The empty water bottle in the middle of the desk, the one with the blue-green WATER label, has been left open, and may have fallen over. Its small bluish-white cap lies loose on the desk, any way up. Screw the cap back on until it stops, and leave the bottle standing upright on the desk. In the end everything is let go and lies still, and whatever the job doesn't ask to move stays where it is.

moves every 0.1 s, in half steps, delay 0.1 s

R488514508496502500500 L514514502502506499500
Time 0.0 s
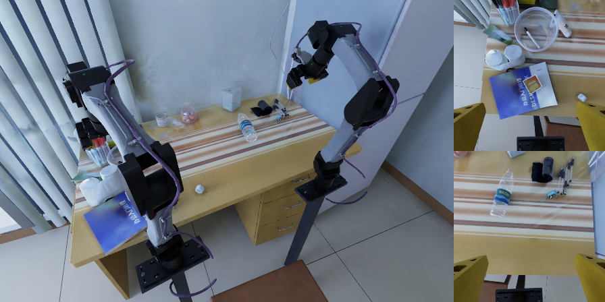C541 R573606471479587544588497548093 L417608387478589540588500548093

R475530514492504497500 L527528505503510501500
R459550526488508497500 L544542508507518501490
R450562534485510496500 L557540513513522505490
R447564542485514496500 L559536517519526507494
R466540536492514497500 L540516519519520507500
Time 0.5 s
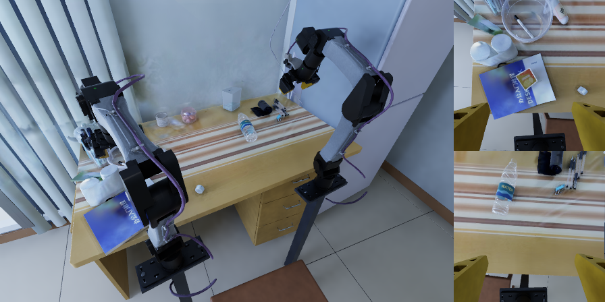C541 R567614473481592535588500548093 L424618386483591539591499541084

R465540534492516497500 L537516523518520505493
R463544535492516497500 L541524527518522505493
R450558539489516496500 L557540524517528503495
R458548533491514495500 L547526520517522503500
R458548533491514495500 L544522524520522504492
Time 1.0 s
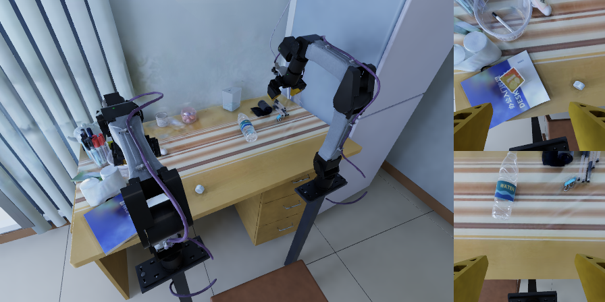C541 R558624479486595527590501543093 L433628387488589544596499529077

R459546535491516495500 L546526527520524504493
R450554541489516496500 L558540526519528502500
R457536535493514499500 L544524524518520501500
R455532536495514498500 L544522524520520500494
R451530538495514498500 L548524527521522502494
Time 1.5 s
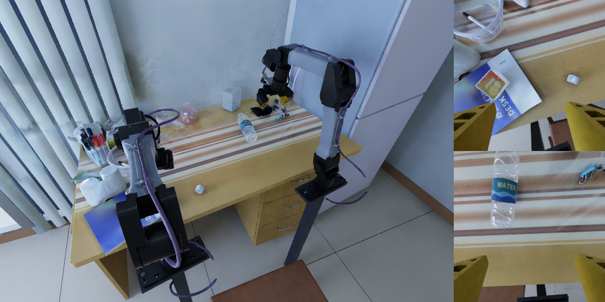C541 R550637484492598517593502538093 L443637389494587548599499515069

R442542542492514497500 L560538525520526500500
R457540531492512497500 L546524523517518499500
R458544528489512496500 L543522526520516500500
R454540530489512496500 L548524528522518499500
R443548535488512497500 L558538526520522500500
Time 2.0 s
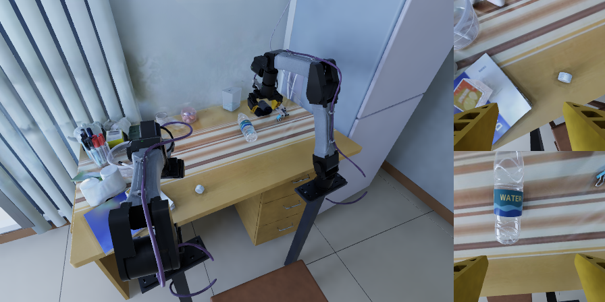C541 R541646490494599511595502532093 L452647391501585552600499501065

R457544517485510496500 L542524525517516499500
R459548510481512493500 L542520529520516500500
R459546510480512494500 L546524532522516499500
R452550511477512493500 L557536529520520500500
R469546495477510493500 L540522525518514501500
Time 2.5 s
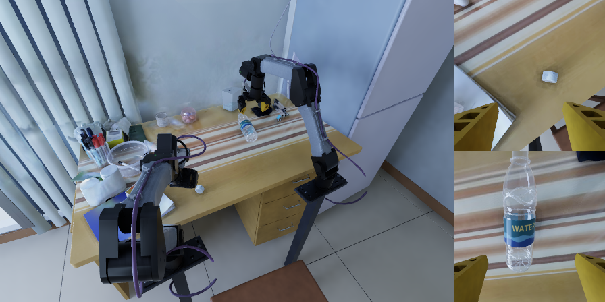C541 R531655500496600508596502527093 L463658392510583554599498485065

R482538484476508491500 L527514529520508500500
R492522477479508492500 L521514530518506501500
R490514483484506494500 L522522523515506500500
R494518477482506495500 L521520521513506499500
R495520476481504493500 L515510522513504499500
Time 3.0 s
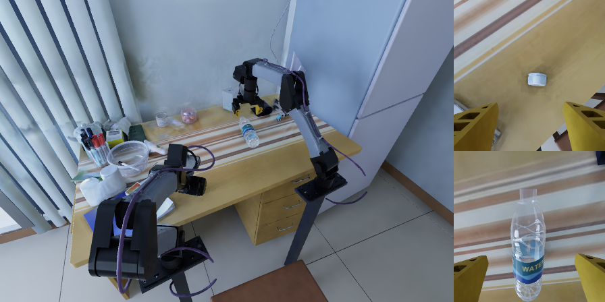C541 R526661503497600503597502523093 L470665393515581557597499476065

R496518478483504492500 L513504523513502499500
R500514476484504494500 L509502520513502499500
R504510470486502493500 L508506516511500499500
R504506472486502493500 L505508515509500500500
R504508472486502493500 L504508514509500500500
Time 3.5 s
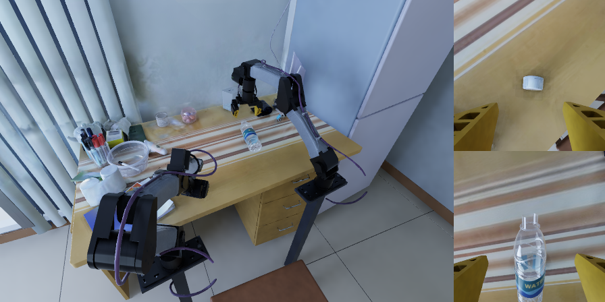C541 R525663504498600501597502522093 L471669394517580558596499474065

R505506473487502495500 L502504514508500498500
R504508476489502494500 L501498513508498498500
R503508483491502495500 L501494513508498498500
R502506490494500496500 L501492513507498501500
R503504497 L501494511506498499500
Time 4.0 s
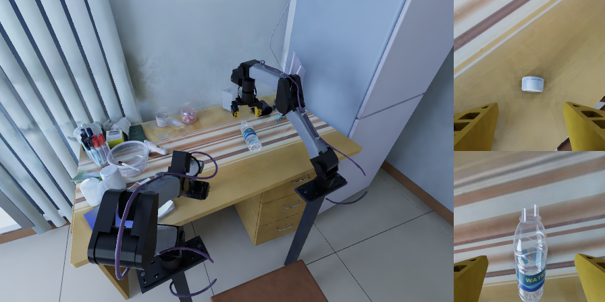C541 R525663500500600495598501521093 L472671394517579559596499474065

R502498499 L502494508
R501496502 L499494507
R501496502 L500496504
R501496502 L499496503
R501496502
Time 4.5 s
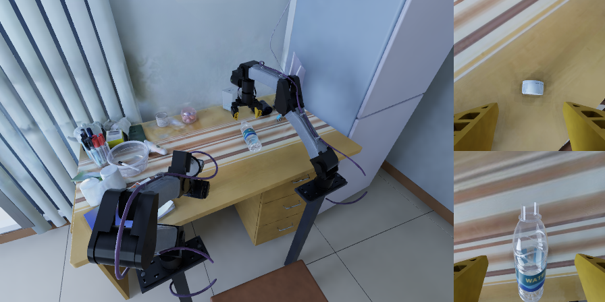C541 R525664500501600494598500521093 L472670395517578561597499474065

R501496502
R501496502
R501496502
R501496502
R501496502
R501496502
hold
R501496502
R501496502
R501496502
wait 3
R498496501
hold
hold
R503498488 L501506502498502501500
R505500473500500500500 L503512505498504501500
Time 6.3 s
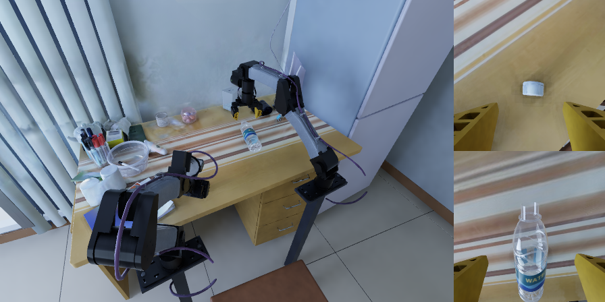C541 R525664500501600494598500521093 L472670396517577561597499474065

R507502448497502499500 L507522510498508501495
R498496439503502501500 L510532517501510502495
R489494457506502504500 L510524517503512501500
R486508460507502506500 L513518523504514500500
R488524464510504507500 L514514526508516498500
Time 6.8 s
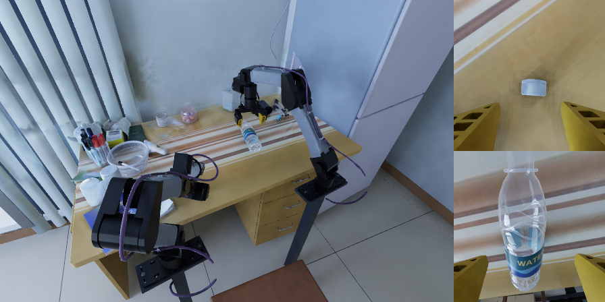C541 R529666487506599488597497523093 L472675396517579558596500473061

R494526468506506504500 L515512522505514497500
R488528479508506507500 L513510518505512497500
R481528493511506510500 L511506519505510497500
R487532491510506508500 L509510515504510498500
R485524496508506507500 L510508511504508498500
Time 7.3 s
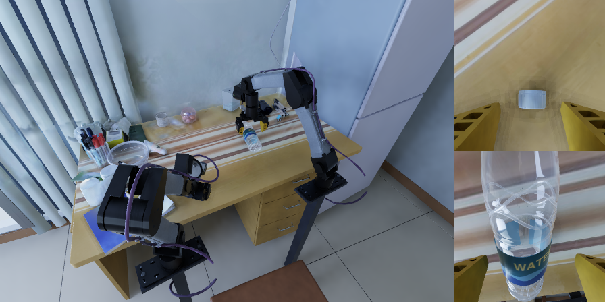C541 R531672479507599487597496523093 L473677399519579559595500469061

R479518503508504507500 L509506509504508498500
R480514505508504507500 L509506509504506498500
R484516503507504506500 L508508507502506499500
R488518499504504505500 L507510506501506497500
R487516500504504505500 L507508506499506498500
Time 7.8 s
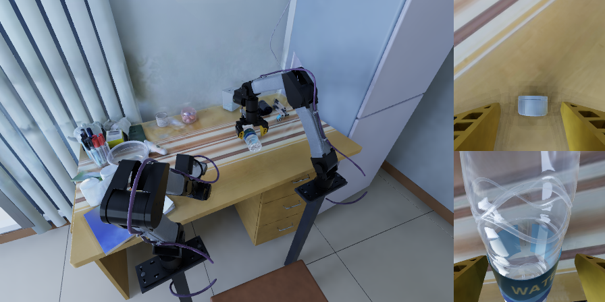C541 R531677478506599489597497523093 L474678400519578560595500468061

R487512500504504505500 L508508503499506498500
R487512500504504505500 L509508505501506497500
R487514500504504505500 L508506507502506499500
R487510501504504505494 L509506505502506499494
R487506501504504505494 L508506503499506498494
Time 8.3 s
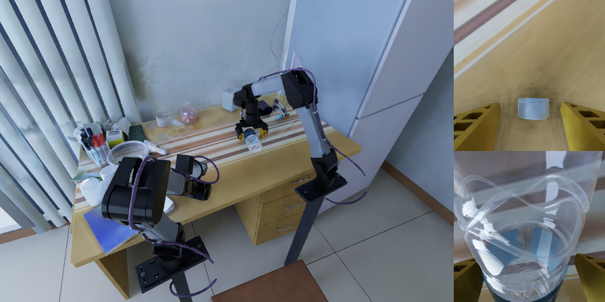C541 R531680478505599489597497523092 L474679401519578560595500468059

R487502501504504505488 L508504503499506498488
R489500501503504503488 L505506502499506498488
R488500499503504503488 L507504501499506498488
R489498501503504503488 L507502501502506499488
R491498500502504504488 L506498504502504499488
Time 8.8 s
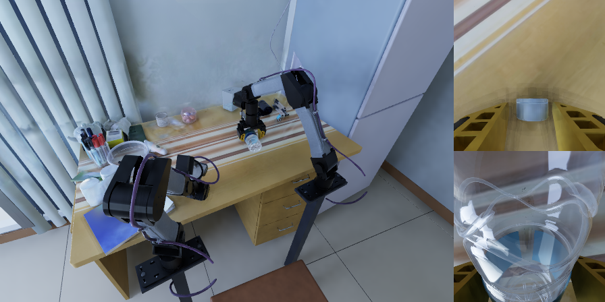C541 R530680478505599490597498522073 L474680401520578559595500467040

R494498501501504502488 L503500503502504499488
R498498501501502502488 L502502499500502500488
R498496501501500502488 L500502500500502500488
R498498501501500502488 L499502498498500501494
R498498501500500500488 L499502498498500501494
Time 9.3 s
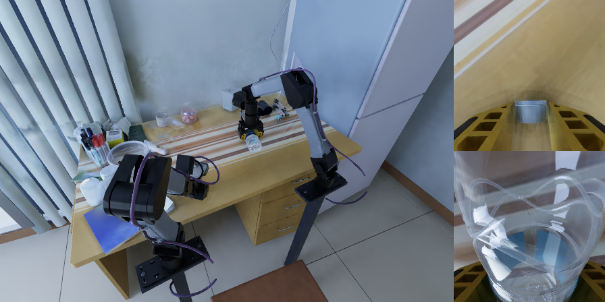C541 R529680478503600491598499521059 L475680401522577560594500465031

R500500500500500500494 L499502498498498501494
R500500500500500500494 L499502498498498501504
R500500500500500500494
R502500499500500500504
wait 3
L496502500
L496500500
hold
R500492500 L497488499
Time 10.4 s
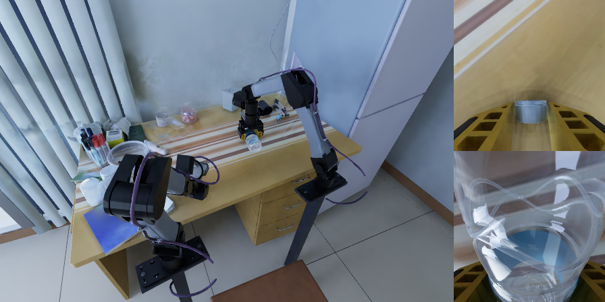C541 R529680478503600491598499521059 L475680401522577560594500465031

R501482502 L499476498
R500452500 L504454505492496493500
R500424500 L511434515490492487500
R497400499503494501500 L521420530483488477500
R498390496508490503500 L529424530475484470500
R499408487515480504500 L535436523465482463500
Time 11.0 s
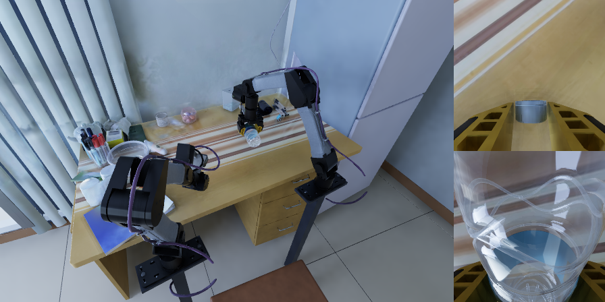C541 R528671480500600494598501521059 L476670405522579557595495470031

R499430483520470506500 L541450516457482460500
R495450485526462508500 L541454512455480459500
R494468492530460508500 L541450512457480458500
R487474506535458510500 L541444512457478458500
R479472516542458514500 L542444514456478457500
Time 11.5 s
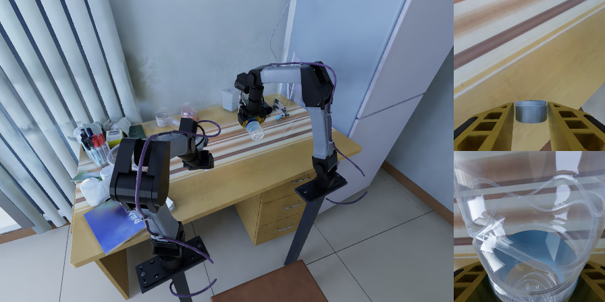C541 R527657474492600505593506536059 L481659414532584544595472486031

R474470521544458515500 L542442514456478457500
R472466522545458517500 L539444513455478455500
R469464523548458518500 L538442511455478455500
R467466524548458518500 L538440511455478455500
R465466525549458519500 L539438513455478455500
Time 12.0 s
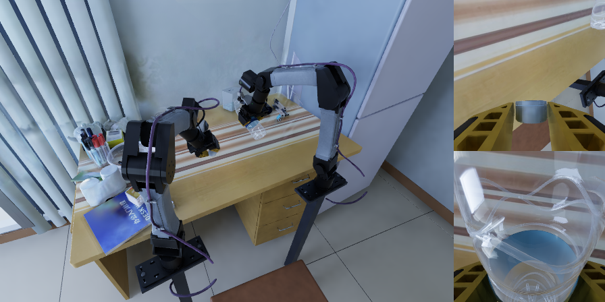C541 R526652472478595521582506557059 L488648421545584531587450508031

R463464526549458519500 L541436512455478455500
R462464527549458521500 L539436513453478456500
R458462524549458521500 L539436513453478456500
R455462521550458523500 L539436513452478454500
R454462519551458525500 L539434513452478454500
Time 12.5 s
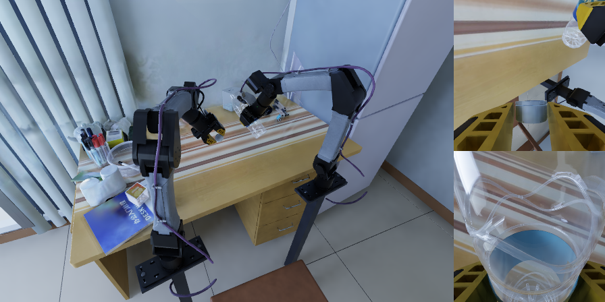C541 R524649472461585536565497576059 L495636430561577520570436533031

R451460518549456526500 L539434513452478454500
R450458516550456527500 L538432515452478454500
R449456519551454529500 L537432514450478453500
R451456518551456529500 L536430516450478453500
R450456516551456529500 L534438517450478455500
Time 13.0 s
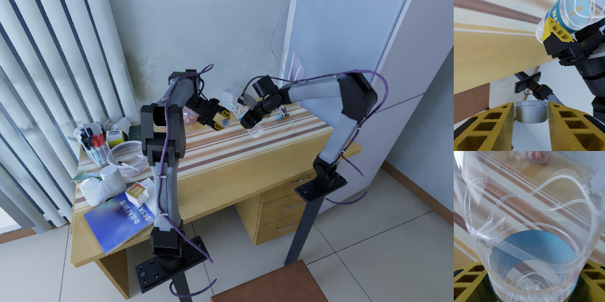C541 R520648470445573540548488587059 L501625437573567515550432554031

R454454519552456531500 L535444519453480456500
R456452518554456532500 L529466515461484463500
R457452517554458532500 L525482515469490470500
R456450514555456534500 L518490505477496480500
R457448511555456534500 L514490502486500484500
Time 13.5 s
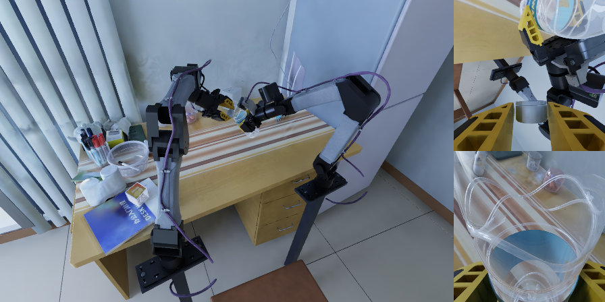C541 R516648470427557538529475593059 L505620442582556512532438572031

R459454510555456534500 L510486493491502486500
R458462509554456532500 L509484491494502487500
R461476507553458528500 L509486491494502487500
R464484503552458527500 L509486491495502489500
R470494503547464525500 L507490492496502491500
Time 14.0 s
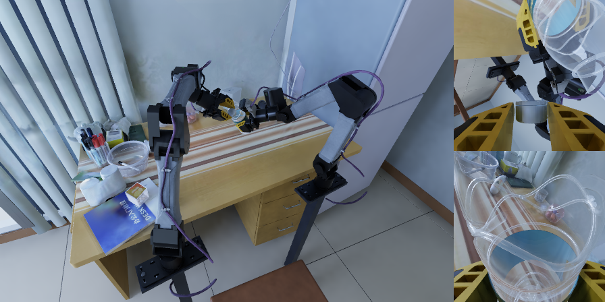C541 R511646469412536529512457590059 L506619443583554511529440574031

R473506504541470523500 L504492494497502495500
R480516505533478518500 L502496495
R486518509526486514500
R492514510521492512500
R492512512518496509500
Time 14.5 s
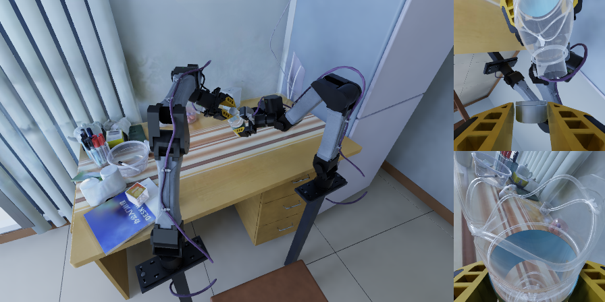C541 R508651468406526520504447585059 L507618442585551510527439575031

R494512511515496509500
R496510511513498505500
R496514511511498506500
R496516511511498504500
R497524512511498504500
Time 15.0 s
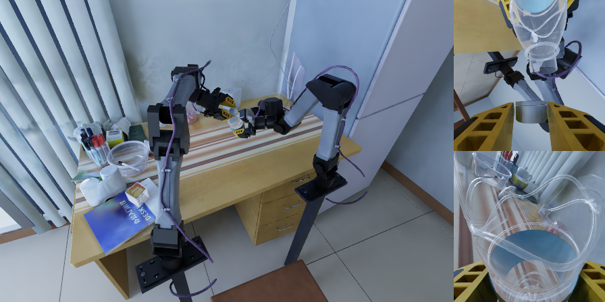C541 R508652469405523520504445583059 L507618442585551510527440575031

R498522510510498502500
R498516510510498502500
R498508510511498504500
R498506510509498505500
R498508510508500503500
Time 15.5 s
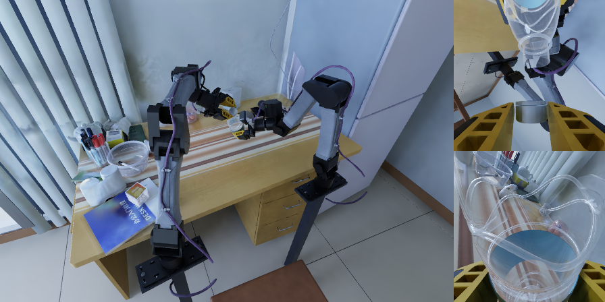C541 R508654469405523520504444583059 L507618442585551510527440575031

R500510509507500501500
R500508509507500501500
R501500506505500502500
R500498504
R498496501
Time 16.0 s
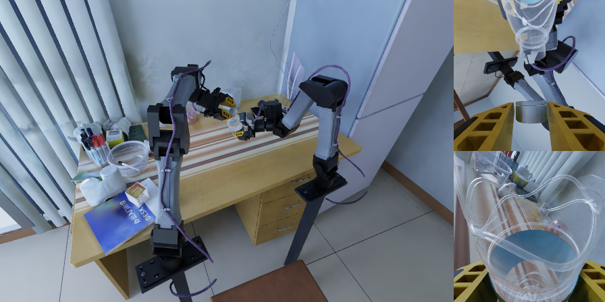C541 R508656470405522521505442581059 L507618442585551510527440575031

hold
hold
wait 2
L496506506500500500490
L492510512
L488520526
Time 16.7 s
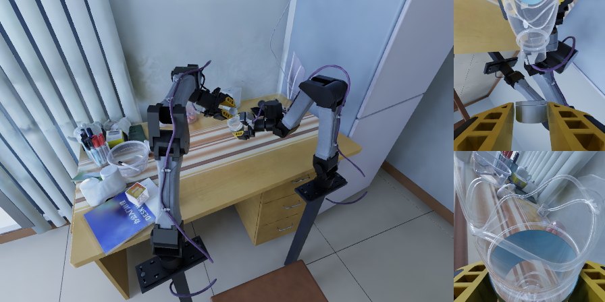C541 R508655470404521521505441581059 L507618442585551510528439574031

L481528540
L481538544
L485542540
L493530523
L500522520
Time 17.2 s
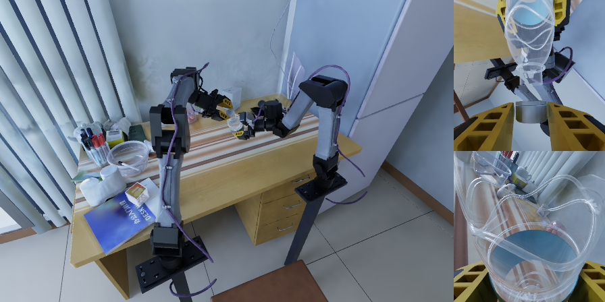C541 R508655470404521521505441581059 L505623447585552510528440575031

L502518519
L503518521
L504522522
L506524522
L506522523
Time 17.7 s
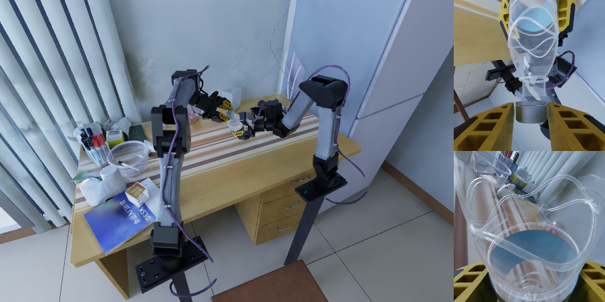C541 R508655470404521521505441581059 L505625448585552509528441575031

L507520525
L507522525
L506522523
L507518519
R499496503 L507518519
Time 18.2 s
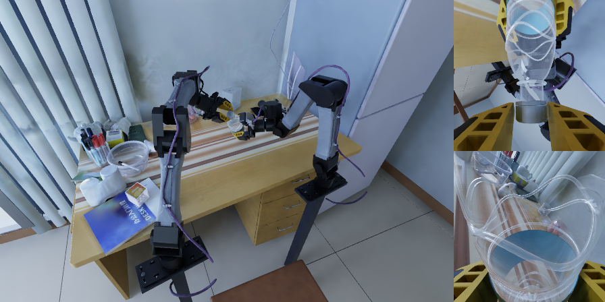C541 R508656470405522521504442581059 L505627450585552509528440575031

R499494503 L506518517
R498494501 L504518518
R498494501 L503516516
R498496501 L502508510
R499492503 L503502505
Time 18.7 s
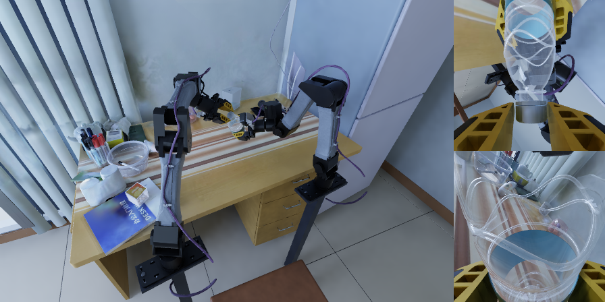C541 R508656470405522521504442581059 L505629451585551509528440575031

R499490503 L502500504
R498492501
R498492501
R498492501
R498492501
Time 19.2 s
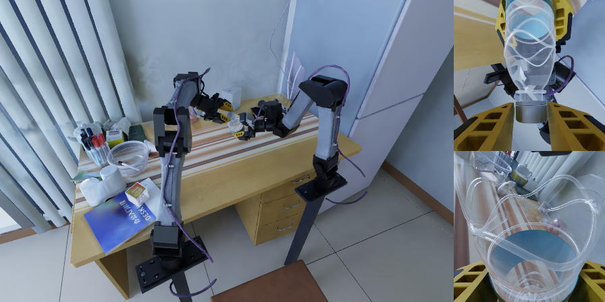C541 R508656470405522521505442581059 L505629452585551510527440575031

R498492501
R498492501
R498492501
R498492501
R497492499
R498492501
R498492501
R497494499
R497494499
R497494499
R497494499
R497494499
R497494499 L500502500500500500514
R499496498 L499500498500500500507
R499498498 L498498496498500501514
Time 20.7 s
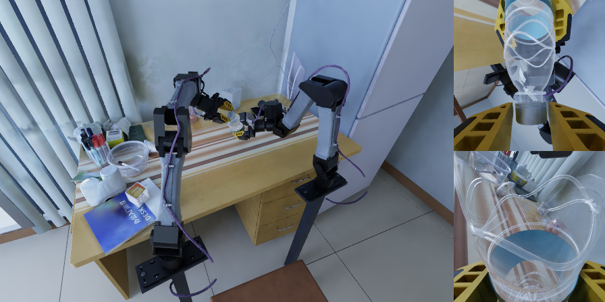C541 R508654471404519521506440580059 L505629453585551510527439574040

R504510498 L500492491497500499507
R505518497495502494500 L499490489499498503509
R505518497495502494500 L499490489500496504500
R505518497495502494500 L499490489502488514500
R505518497495502494500 L499484487506480522500
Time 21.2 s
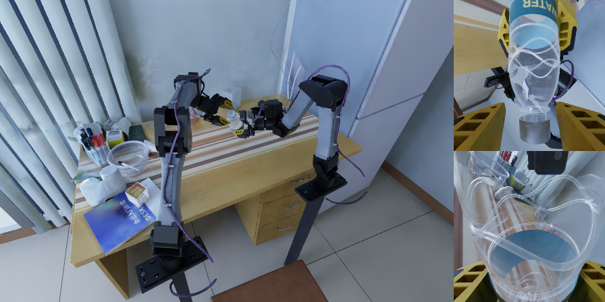C541 R507653471404518521506439579059 L505631453584553511528440575050

R505516497495502494500 L502466486513474529500
R504508500 L502456486519472535500
R505506502 L503456488519470537500
R505506502 L498460492519468537500
R505506502 L491464495520464539500
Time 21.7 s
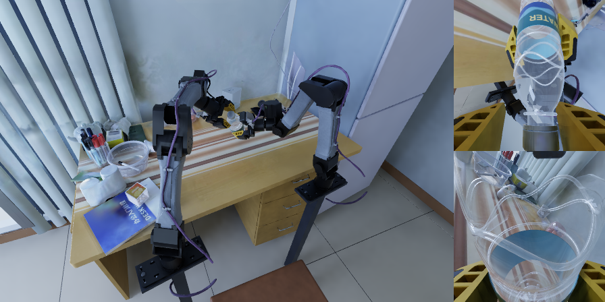C541 R507655470404520520504441580059 L506633452570567524529442576050

R505506502 L486462498522462538500
R504504500 L486460498522462538500
L484458499522462538500
L481458498524462537500
L479458497524462537500
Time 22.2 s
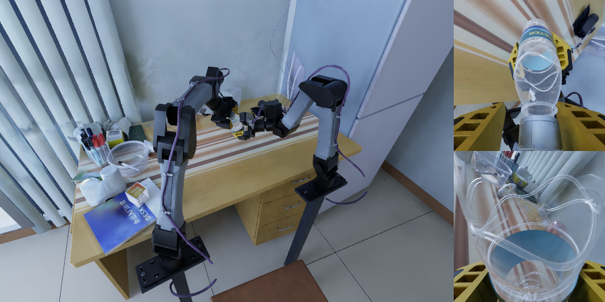C541 R508656470404521520504441581059 L507634452547579540530443577050

L476458496521468532500
L475454498521472526500
L474454497516478517500
L475452494515484509500
L481450491513490505500
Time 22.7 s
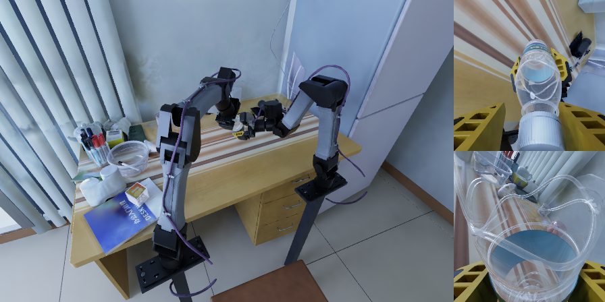C541 R508655470404521520504441581059 L507634453527583549530444577050

L484450490512492503500
L488450488512494501500
L490450487511496499500
L491454486511498499500
L495468489508498498500
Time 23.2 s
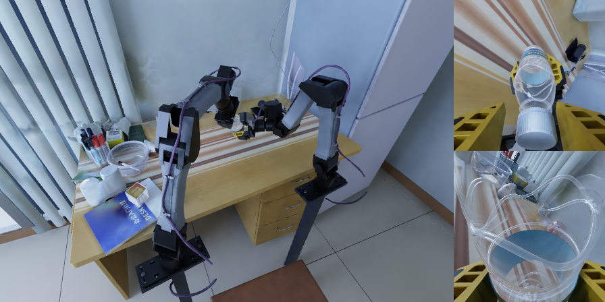C541 R508655470404521520504441581059 L505631452524582553528442576050

L497488495
L503504501
L502510504
L502510504
L502508504
L501510502
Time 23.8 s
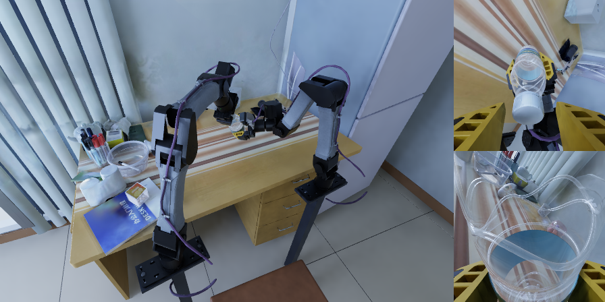C541 R508655470404521520504441581059 L505627451524579556527439575050

L501510502
L501508502
L501506502
L501506502
L501506502
L501506502
L501506502
L501506502
L501506502
L501504502
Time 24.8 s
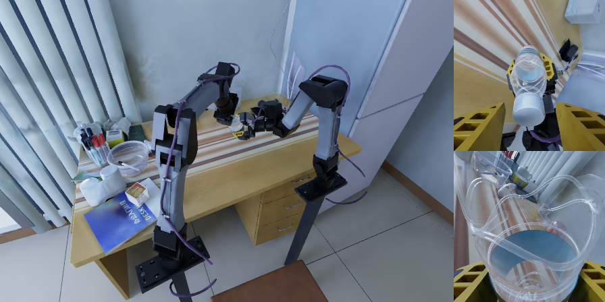C541 R508655470404521520504441581059 L505628451524580556527440575050

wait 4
L502496499
hold
L503498497
L503498497
L503498497500500500460
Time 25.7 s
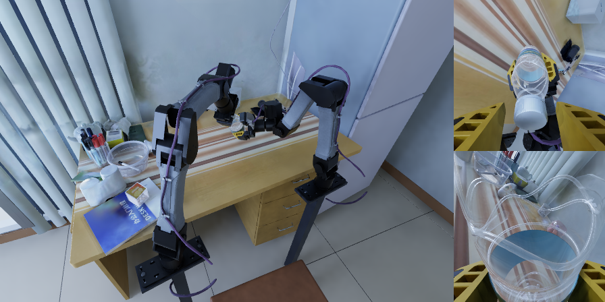C541 R508655470404521520504441581059 L505628451524580555528440575050

L503498497500500500460
L503498497500500500468
L503498497500502500470
L503496497500502500470
L503498497500502500470
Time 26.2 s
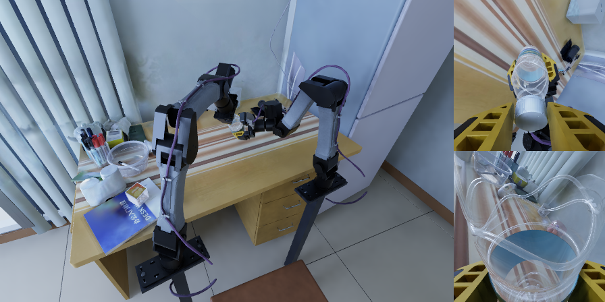C541 R508655470404521521504441581059 L505628451524580555527440575031

L503498497
L503498497
L503498497
L503498497
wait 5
L501498497509532524490
L502500499520564548490
L501502502528592566490
L502504504532606578490
L503506505533614582490
L503508507535618585490
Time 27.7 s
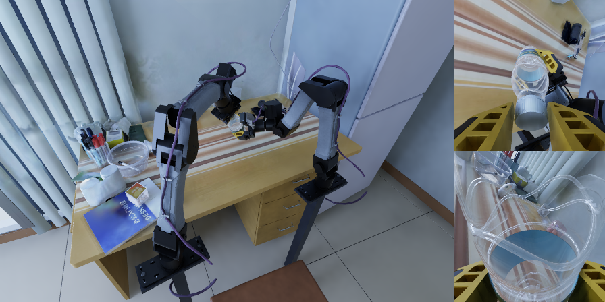C541 R508656470404521521504441580059 L505628451523580555569447548031

L504510509535620585490
L503514512536620587490
L503516512536620587490
L504520514536620587490
L505522515536620587490
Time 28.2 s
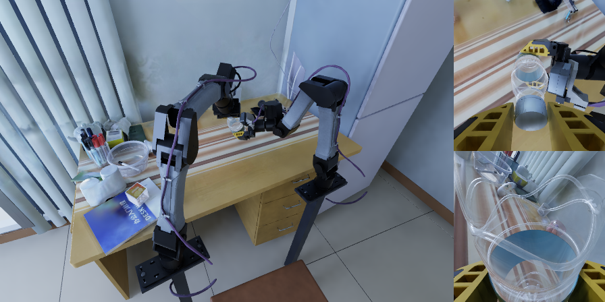C541 R508656470405521521504440580059 L505628452523580556597487478031

L504524518536620587490
L505526520536618587490
L505528520536618587490
R497496499 L505528520535618585490
R497494499 L505528520535620585490
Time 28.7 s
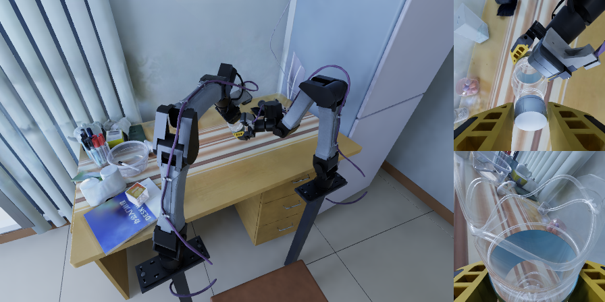C541 R508656470405522522505441581059 L506629452523580556552539424031

R497494499 L506528517533620586490
R497494499 L506528517533620586490
R497494499 L504528518533620586490
R497494499 L504530518533620586490
R495494494502494504500 L500500500500500500490
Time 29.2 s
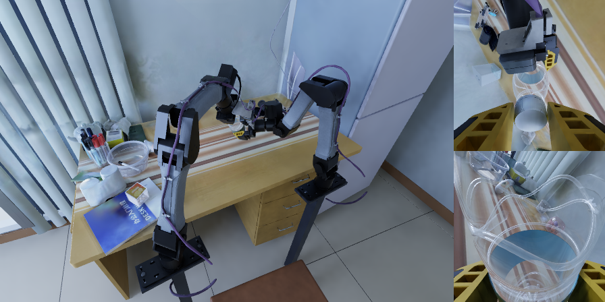C541 R509656472406523524507442581059 L506629453523579557465561429031

R493494490502492504500 L500500500500500500490
R492492488502492504500 L500502500496488491490
R491492491503492503500
R491492491503494503500
R492492493503494503500
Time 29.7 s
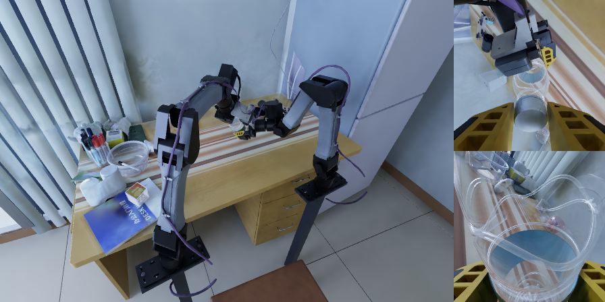C541 R509656472405523523506442581059 L506629453523579557464561429030

R492494493503494503500
R493494494503496503500
R494494496 L500502504
R494494496 L498502505
R494494496 L498502505
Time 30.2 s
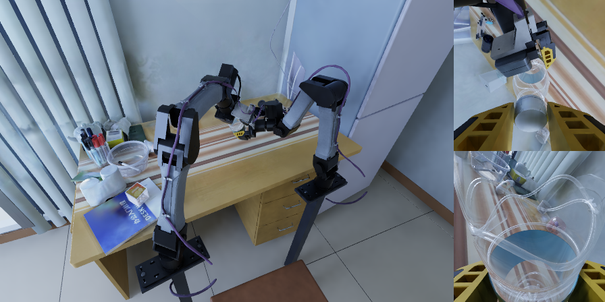C541 R509656471405522522506442581059 L507629453523579557464561429030

R495494498 L498502505490466474490
R495494498 L499502507480432447490
R496494500 L499502507473402427490
R498494501 L499502507467386414490
R503504507 L498502510466378408490
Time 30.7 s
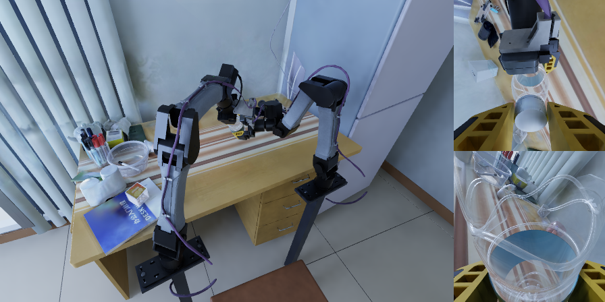C541 R508655470404520520505441581059 L507629452522580556498558419030

R505504506 L499504512464374404490
R505502506 L500506513464372402490
R503500507 L501508513461370401490
R503500507 L501508513461370401490
R503500507 L501508513463370400490
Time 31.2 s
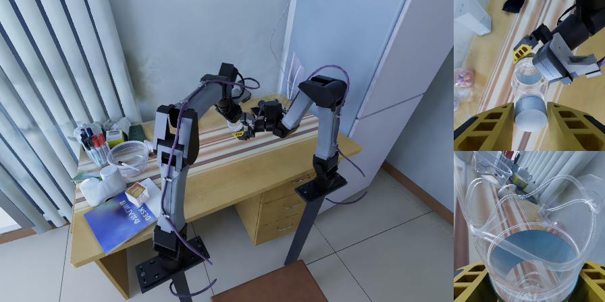C541 R508655470404521520504441581059 L506628452521580557577522440030

R504502509 L502510514463372400490
R504500509 L504510514463372400490
R504502509 L504510514462372399490
R503500507 L504510514462372399490
R503500507 L506512513462372399490
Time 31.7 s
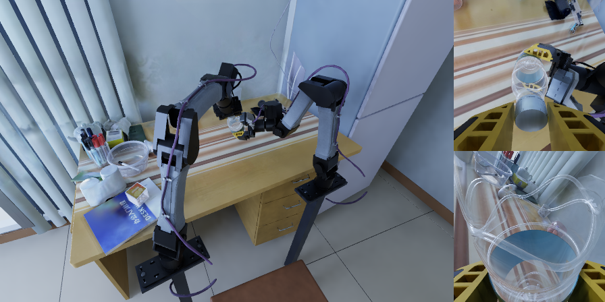C541 R508655470404520520504441581059 L505628452521580557594467512030

R506506508497504497500 L506510513463374400490
R505508506497504497500 L506510513474406428490
R505506506 L506510513482438456490
R503504505 L506512513489466476490
R503504505 L506512513494482487490
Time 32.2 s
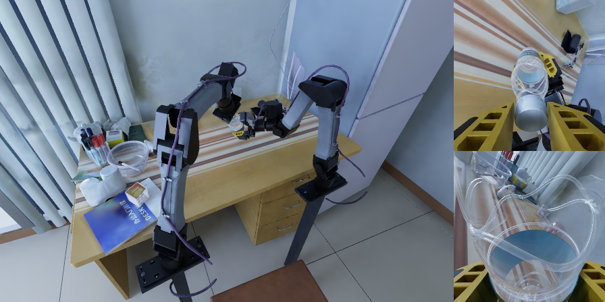C541 R508655470404520520505441580059 L505628452520580557551442564030

R504506505 L506512513497490493490
R503506503 L508512512497494495490
R503506503 L508512512498496496490
R503506503 L506512513
R503506501 L507510510
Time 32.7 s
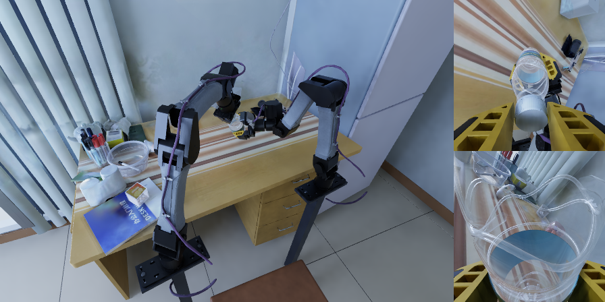C541 R508655470404520521505441580059 L505628452519580556544442568030

L506510508
L507508506
L506506504
L506506504
L506506504509536524490
L506506504518570549490
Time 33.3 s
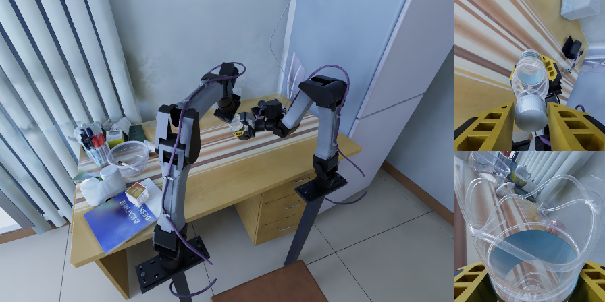C541 R508656471405521521505441581059 L505629453519581556545442568030

L507506506526600570490
L507508506529616581490
L506508504530624590490
L505506502531628591490
L503506503532630593490
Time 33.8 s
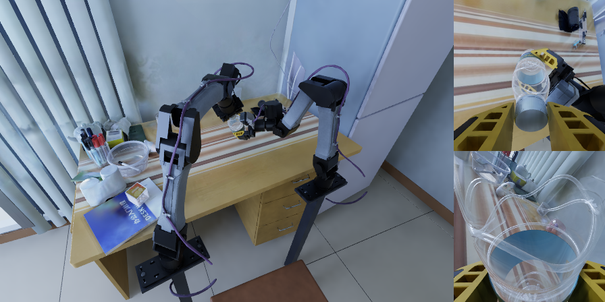C541 R508656471405521521505442581059 L506629454519580557590463522030

L503504501533632595490
L503506501533632595490
L501506502533632595490
L501506502533632595490
L500506500533632595490
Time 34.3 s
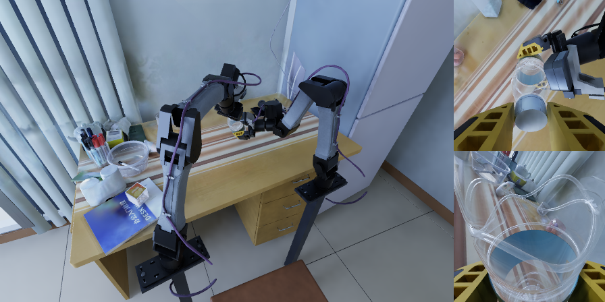C541 R508656471405521522505442581059 L506630454519580557585516449030

L499508503533632595490
R498498496 L499510503532632598490
R498502490 L500500500500500500490
R499504487497494499500 L500500500500500500490
R499504489497494499500 L498500501497490493490
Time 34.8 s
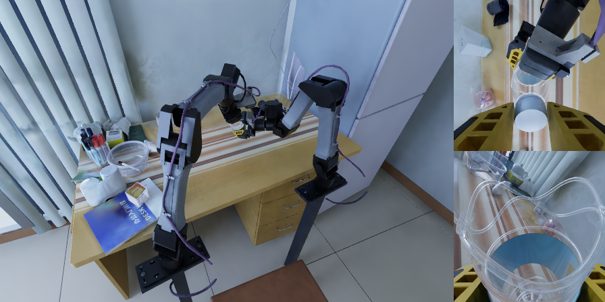C541 R508655472405520523507441580058 L507629454520579557540547421030

R499502494
R499502494 L497498503
R499502494 L497498503503508507490
R500502496 L497498503506516513490
R500502496 L497498503508524518490
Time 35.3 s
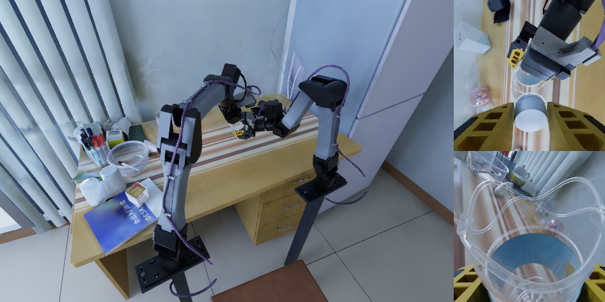C541 R508655471405521522506441581058 L508629454520580557543545422030

R500502496 L497498503510530522490
R500502496 L497498503511534524490
R500502496 L500500500500500500490
R500502496 L500500500500500500490
R500502496
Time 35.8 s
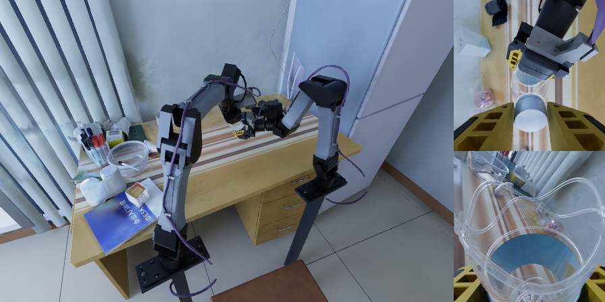C541 R508655471405521522506441581058 L508629454520580557537548420030

hold
hold
L499498503510536526490
L499500503519570551490
L499500503528602575490
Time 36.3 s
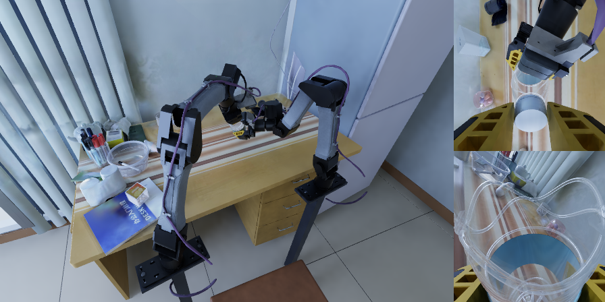C541 R508655471405521522506441581058 L508629454520580557534548420030

L500500500500500500490
R500504496 L500500500500500500490
R501504497 L498500501497490493490
R500500504 L497498503
R501500506 L496498506
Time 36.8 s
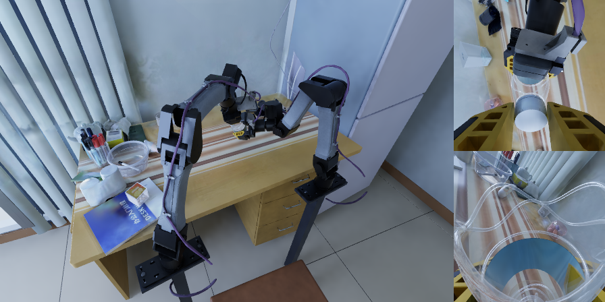C541 R508656470404521520504442581058 L509630453521580556519553417030

R501500506 L496498506504506505490
R501500506 L496498506507514510490
R501500506 L496498506508522516490
R501500506 L496498506510528522490
R501500506 L496498506511532524490
R501500506 L500500500500500500490
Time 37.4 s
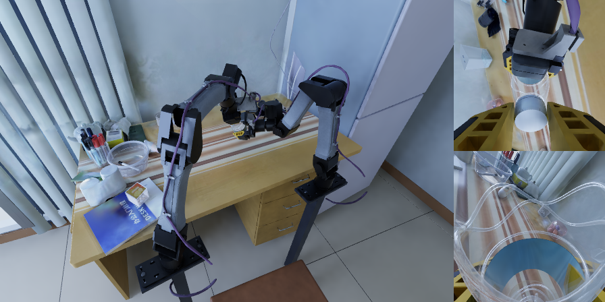C541 R508656470404521520504442581058 L509630453521580556514554417030

R501500506 L500500500500500500490
R501500506
R501500506
R501500506 L500500500507526519490
R501500506 L500500500515552537490
R501500506 L499502503522578556490
R502502504 L500500500500500500490
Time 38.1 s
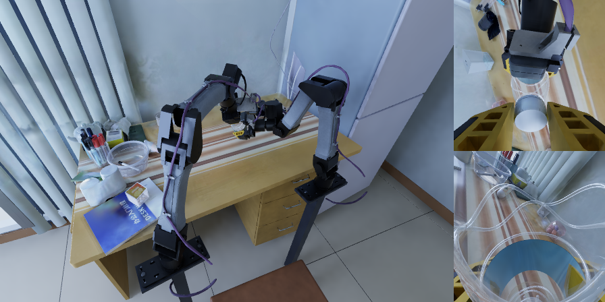C541 R508655470404520521505441581058 L509629453521580556505557418030

R500506500 L500500500500500500490
R500506500 L500502500497492495490
R502504504
R501504502
R501504502 L498500501503506505490
R502504504 L498500501505514511490
R501504502 L498500501506522517490
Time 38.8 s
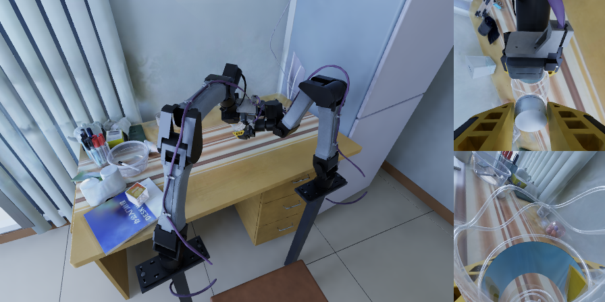C541 R508655470404520520505441581057 L509629453521580556499558418030

R501504502 L498500501507528521490
R501504502 L500500500500500500490
L500500500500500500490
hold
hold
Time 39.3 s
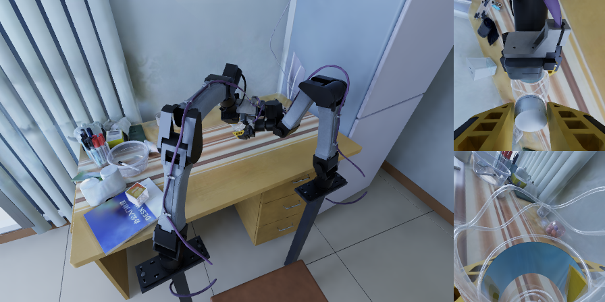C541 R508655470404520521505441581057 L509629454521580556496558419030

L500500500500500500514
L500500500500500500513
L500500500500500500512
R509502514499506498500 L495492498
R514502520499508498500 L488484499
R512502516499506498500 L488482499
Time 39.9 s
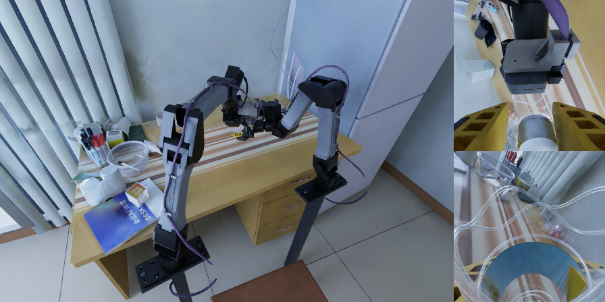C541 R506655468404520518503441581057 L510632454521581555495557418042

R509502515499506498500 L489482496502498499514
R507500510 L493480494502500499514
R503498505 L488466484502500499512
R503498505 L485450472502500499505
R500498504496502502504 L475436450502500499507
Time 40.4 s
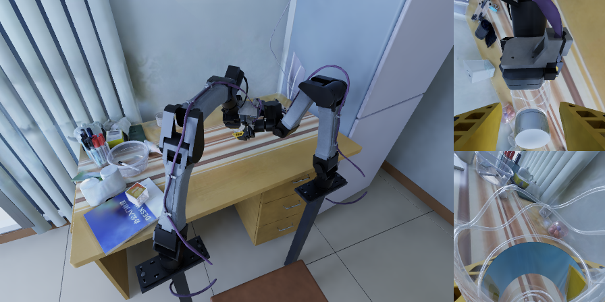C541 R507656469404521519504442581057 L510631454521581555495557418058

R499502503489502505500 L466424427502500499505
R497502503489502505500 L467432429
R496504502479502507500 L464456417
R495506503472502511500 L462486414491500504500
R494506501468500512500 L461506410487500506500
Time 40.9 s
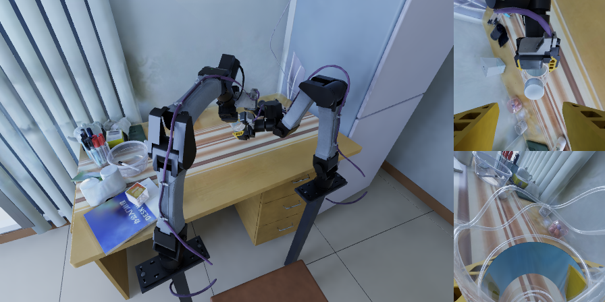C541 R508655470404521520506447585057 L506617443523577560496562422064

R494506501475498512500 L469506433489500505500
R490510498469498514500 L472498440493500503500
R489510496466496516500 L475500446493500503500
R489510496466496516500 L476506447493500503500
R488508497462494518500 L481506458493500503500
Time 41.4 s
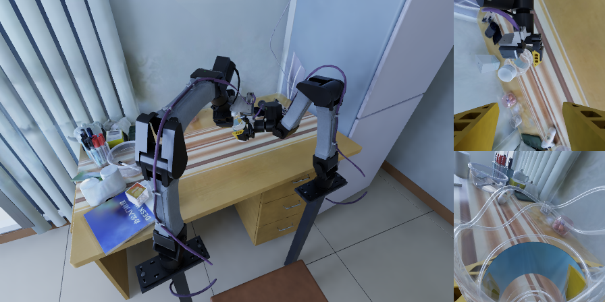C541 R508657470404519519510461591057 L503616435522578558496561421064

R487506495456496520500 L486508469493500503500
R485506496451496523500 L487512477493500503500
R485504496449496524500 L487514477493500503500
R486504498457494522500 L487514477493500503500
R486504498464494521500 L490514478493500503500
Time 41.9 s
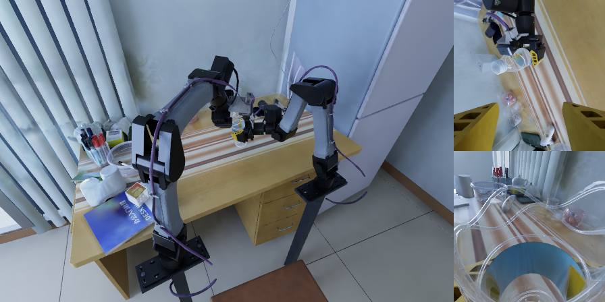C541 R507659469403516516514487598057 L502615433522578558496561421064

R488506499477494517500 L492508482495500503500
R490510498486494513500 L492502488
R492508497493494510500 L495500494
R493508499497494508500 L497502497
R493510499499496507500 L497504499
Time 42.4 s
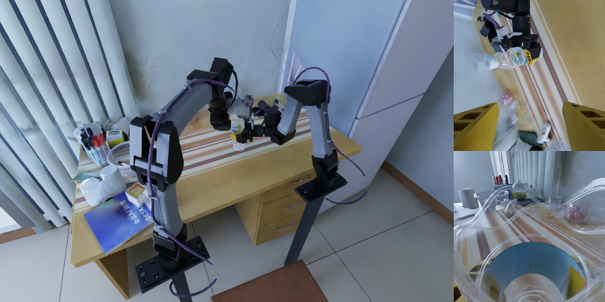C541 R506661469402512514515500599057 L501616431522580557495559419064

R493510499498496505500
R494510496498496505500
R494510496497496503500
R494510496497496503500
R494510496497496503500
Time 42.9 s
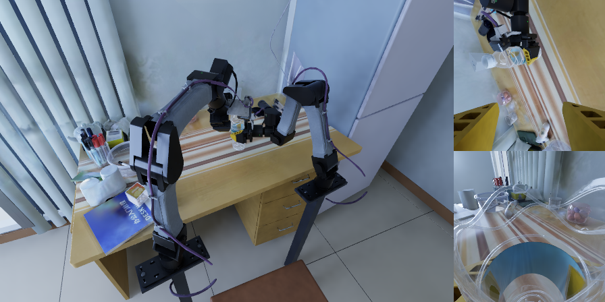C541 R506661469402511515515499599057 L501617431521580556495558419064

R494510496497496503500
R494510496496496502500
R496510495
R498510496
R501510497
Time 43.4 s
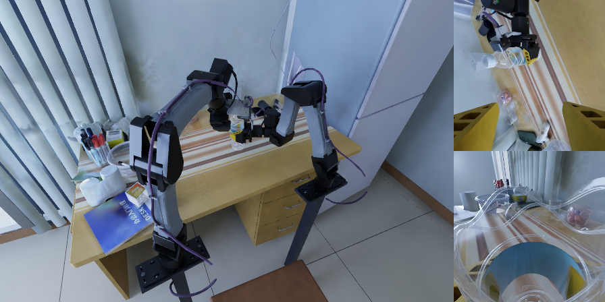C541 R505661470401508514514499599057 L501617431521580556495558419064

R501510497
R501510497
R500510496
R501510497
R501508497
R502510499
R501508497
R501508497
R501508497
R501508497
R501508497
R501508497
R502508499
R502508499
R501508497
R501506497497498499517
R501506497497500499517
R502504499499500498511
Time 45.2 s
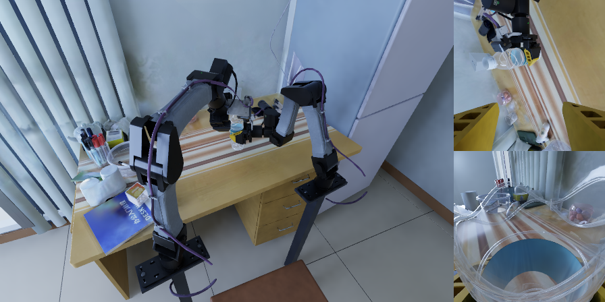C541 R505663469401511512512502599067 L501617431521580556495558419064

R499482503507502506500
R499470507512502508500
R498470505513502509500
R498470505513502509519
R498472505512502508519
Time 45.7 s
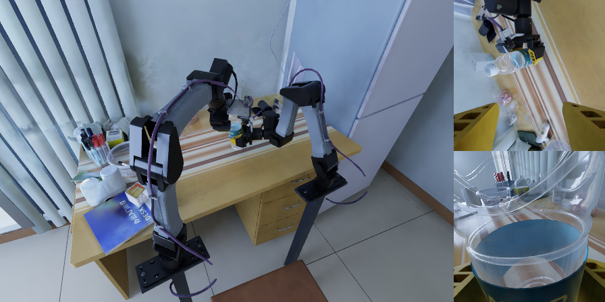C541 R506666469402513511512505599077 L501617431521580556495558419064

R500476504510502507510
R500482504507502506500
R500486504506502504500
R499490503
R507492501
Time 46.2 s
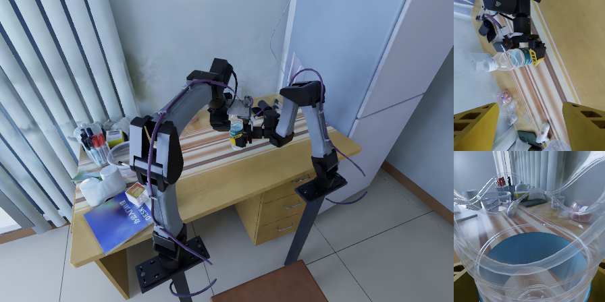C541 R505663469401510512512502599091 L501617431521580556495558419064

R515492500
R538486496
R556480496
R566474494
R561472489503494501500
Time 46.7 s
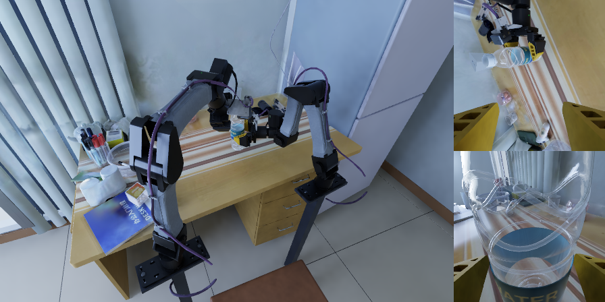C541 R512661469402510515516503599091 L501617431521580556495558419064

R550476484503492501500
R541486483502490499500
R529498482498490496500
R524502485496492495500
R520506486496492495500
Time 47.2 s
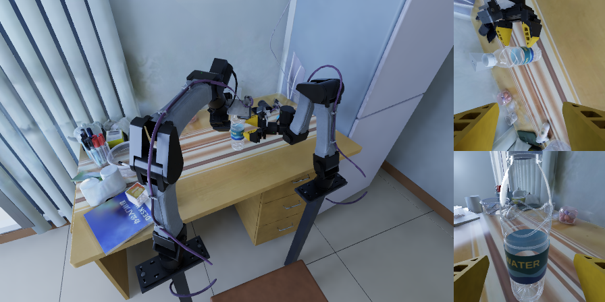C541 R521655469401507516516499599091 L501617431521580556495558419064

R518510487493494494500
R519512489493494494500
R518512487490494493500
R519510489493494494500
R515512489493494494500
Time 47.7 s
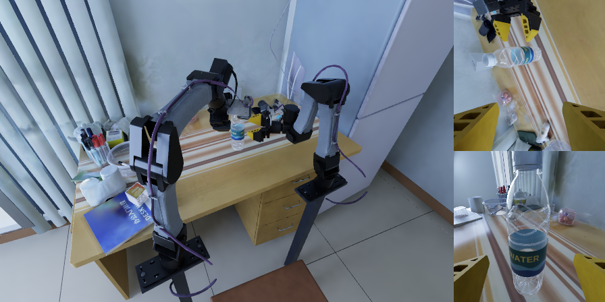C541 R525653468401506515515498599091 L501617431521580556495558419064

R508518490490494493500
R504520489490494493500
R503520492490496493500
R503518492491496495500
R503518492491496495500
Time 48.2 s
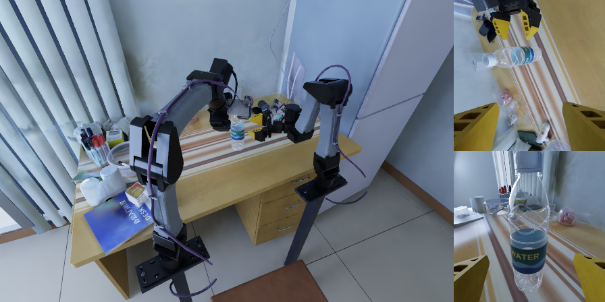C541 R526653468401507514514499599091 L501617431521580556495558419064

R502516495493496494500
R503512497494498496500
R501508497
hold
hold
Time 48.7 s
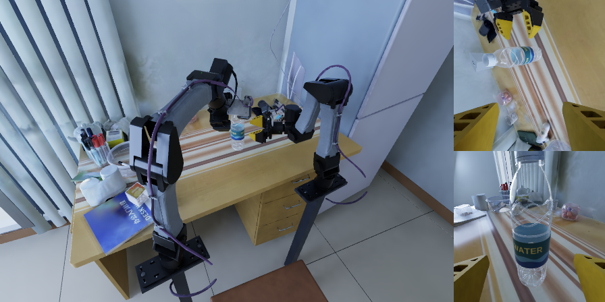C541 R526655467401509512513502599091 L501617431521580556495558419064

hold
hold
hold
hold
hold
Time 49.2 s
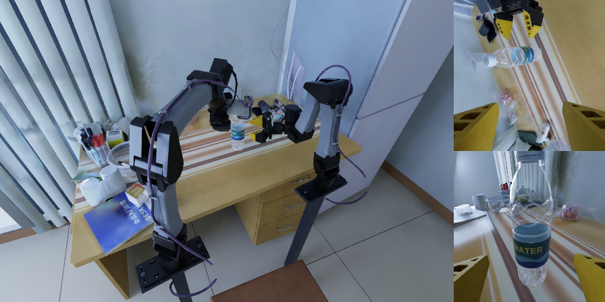C541 R526655467401509512513502599091 L501617431521580556495558419064

hold
hold
hold
hold
hold
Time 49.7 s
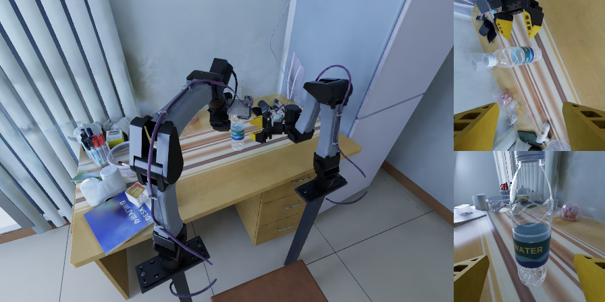C541 R526655467401509512513502599091 L501617431521580556495558419064

hold
hold
hold
hold
hold
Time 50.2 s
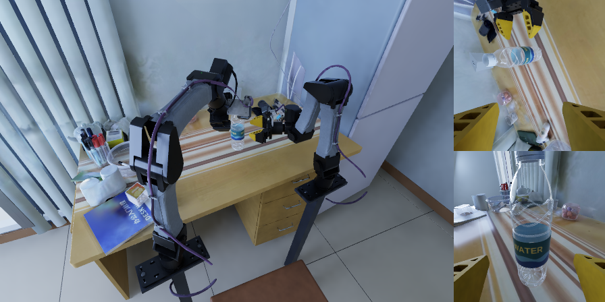C541 R526655467401509512513502599091 L501617431521580556495558419064

done
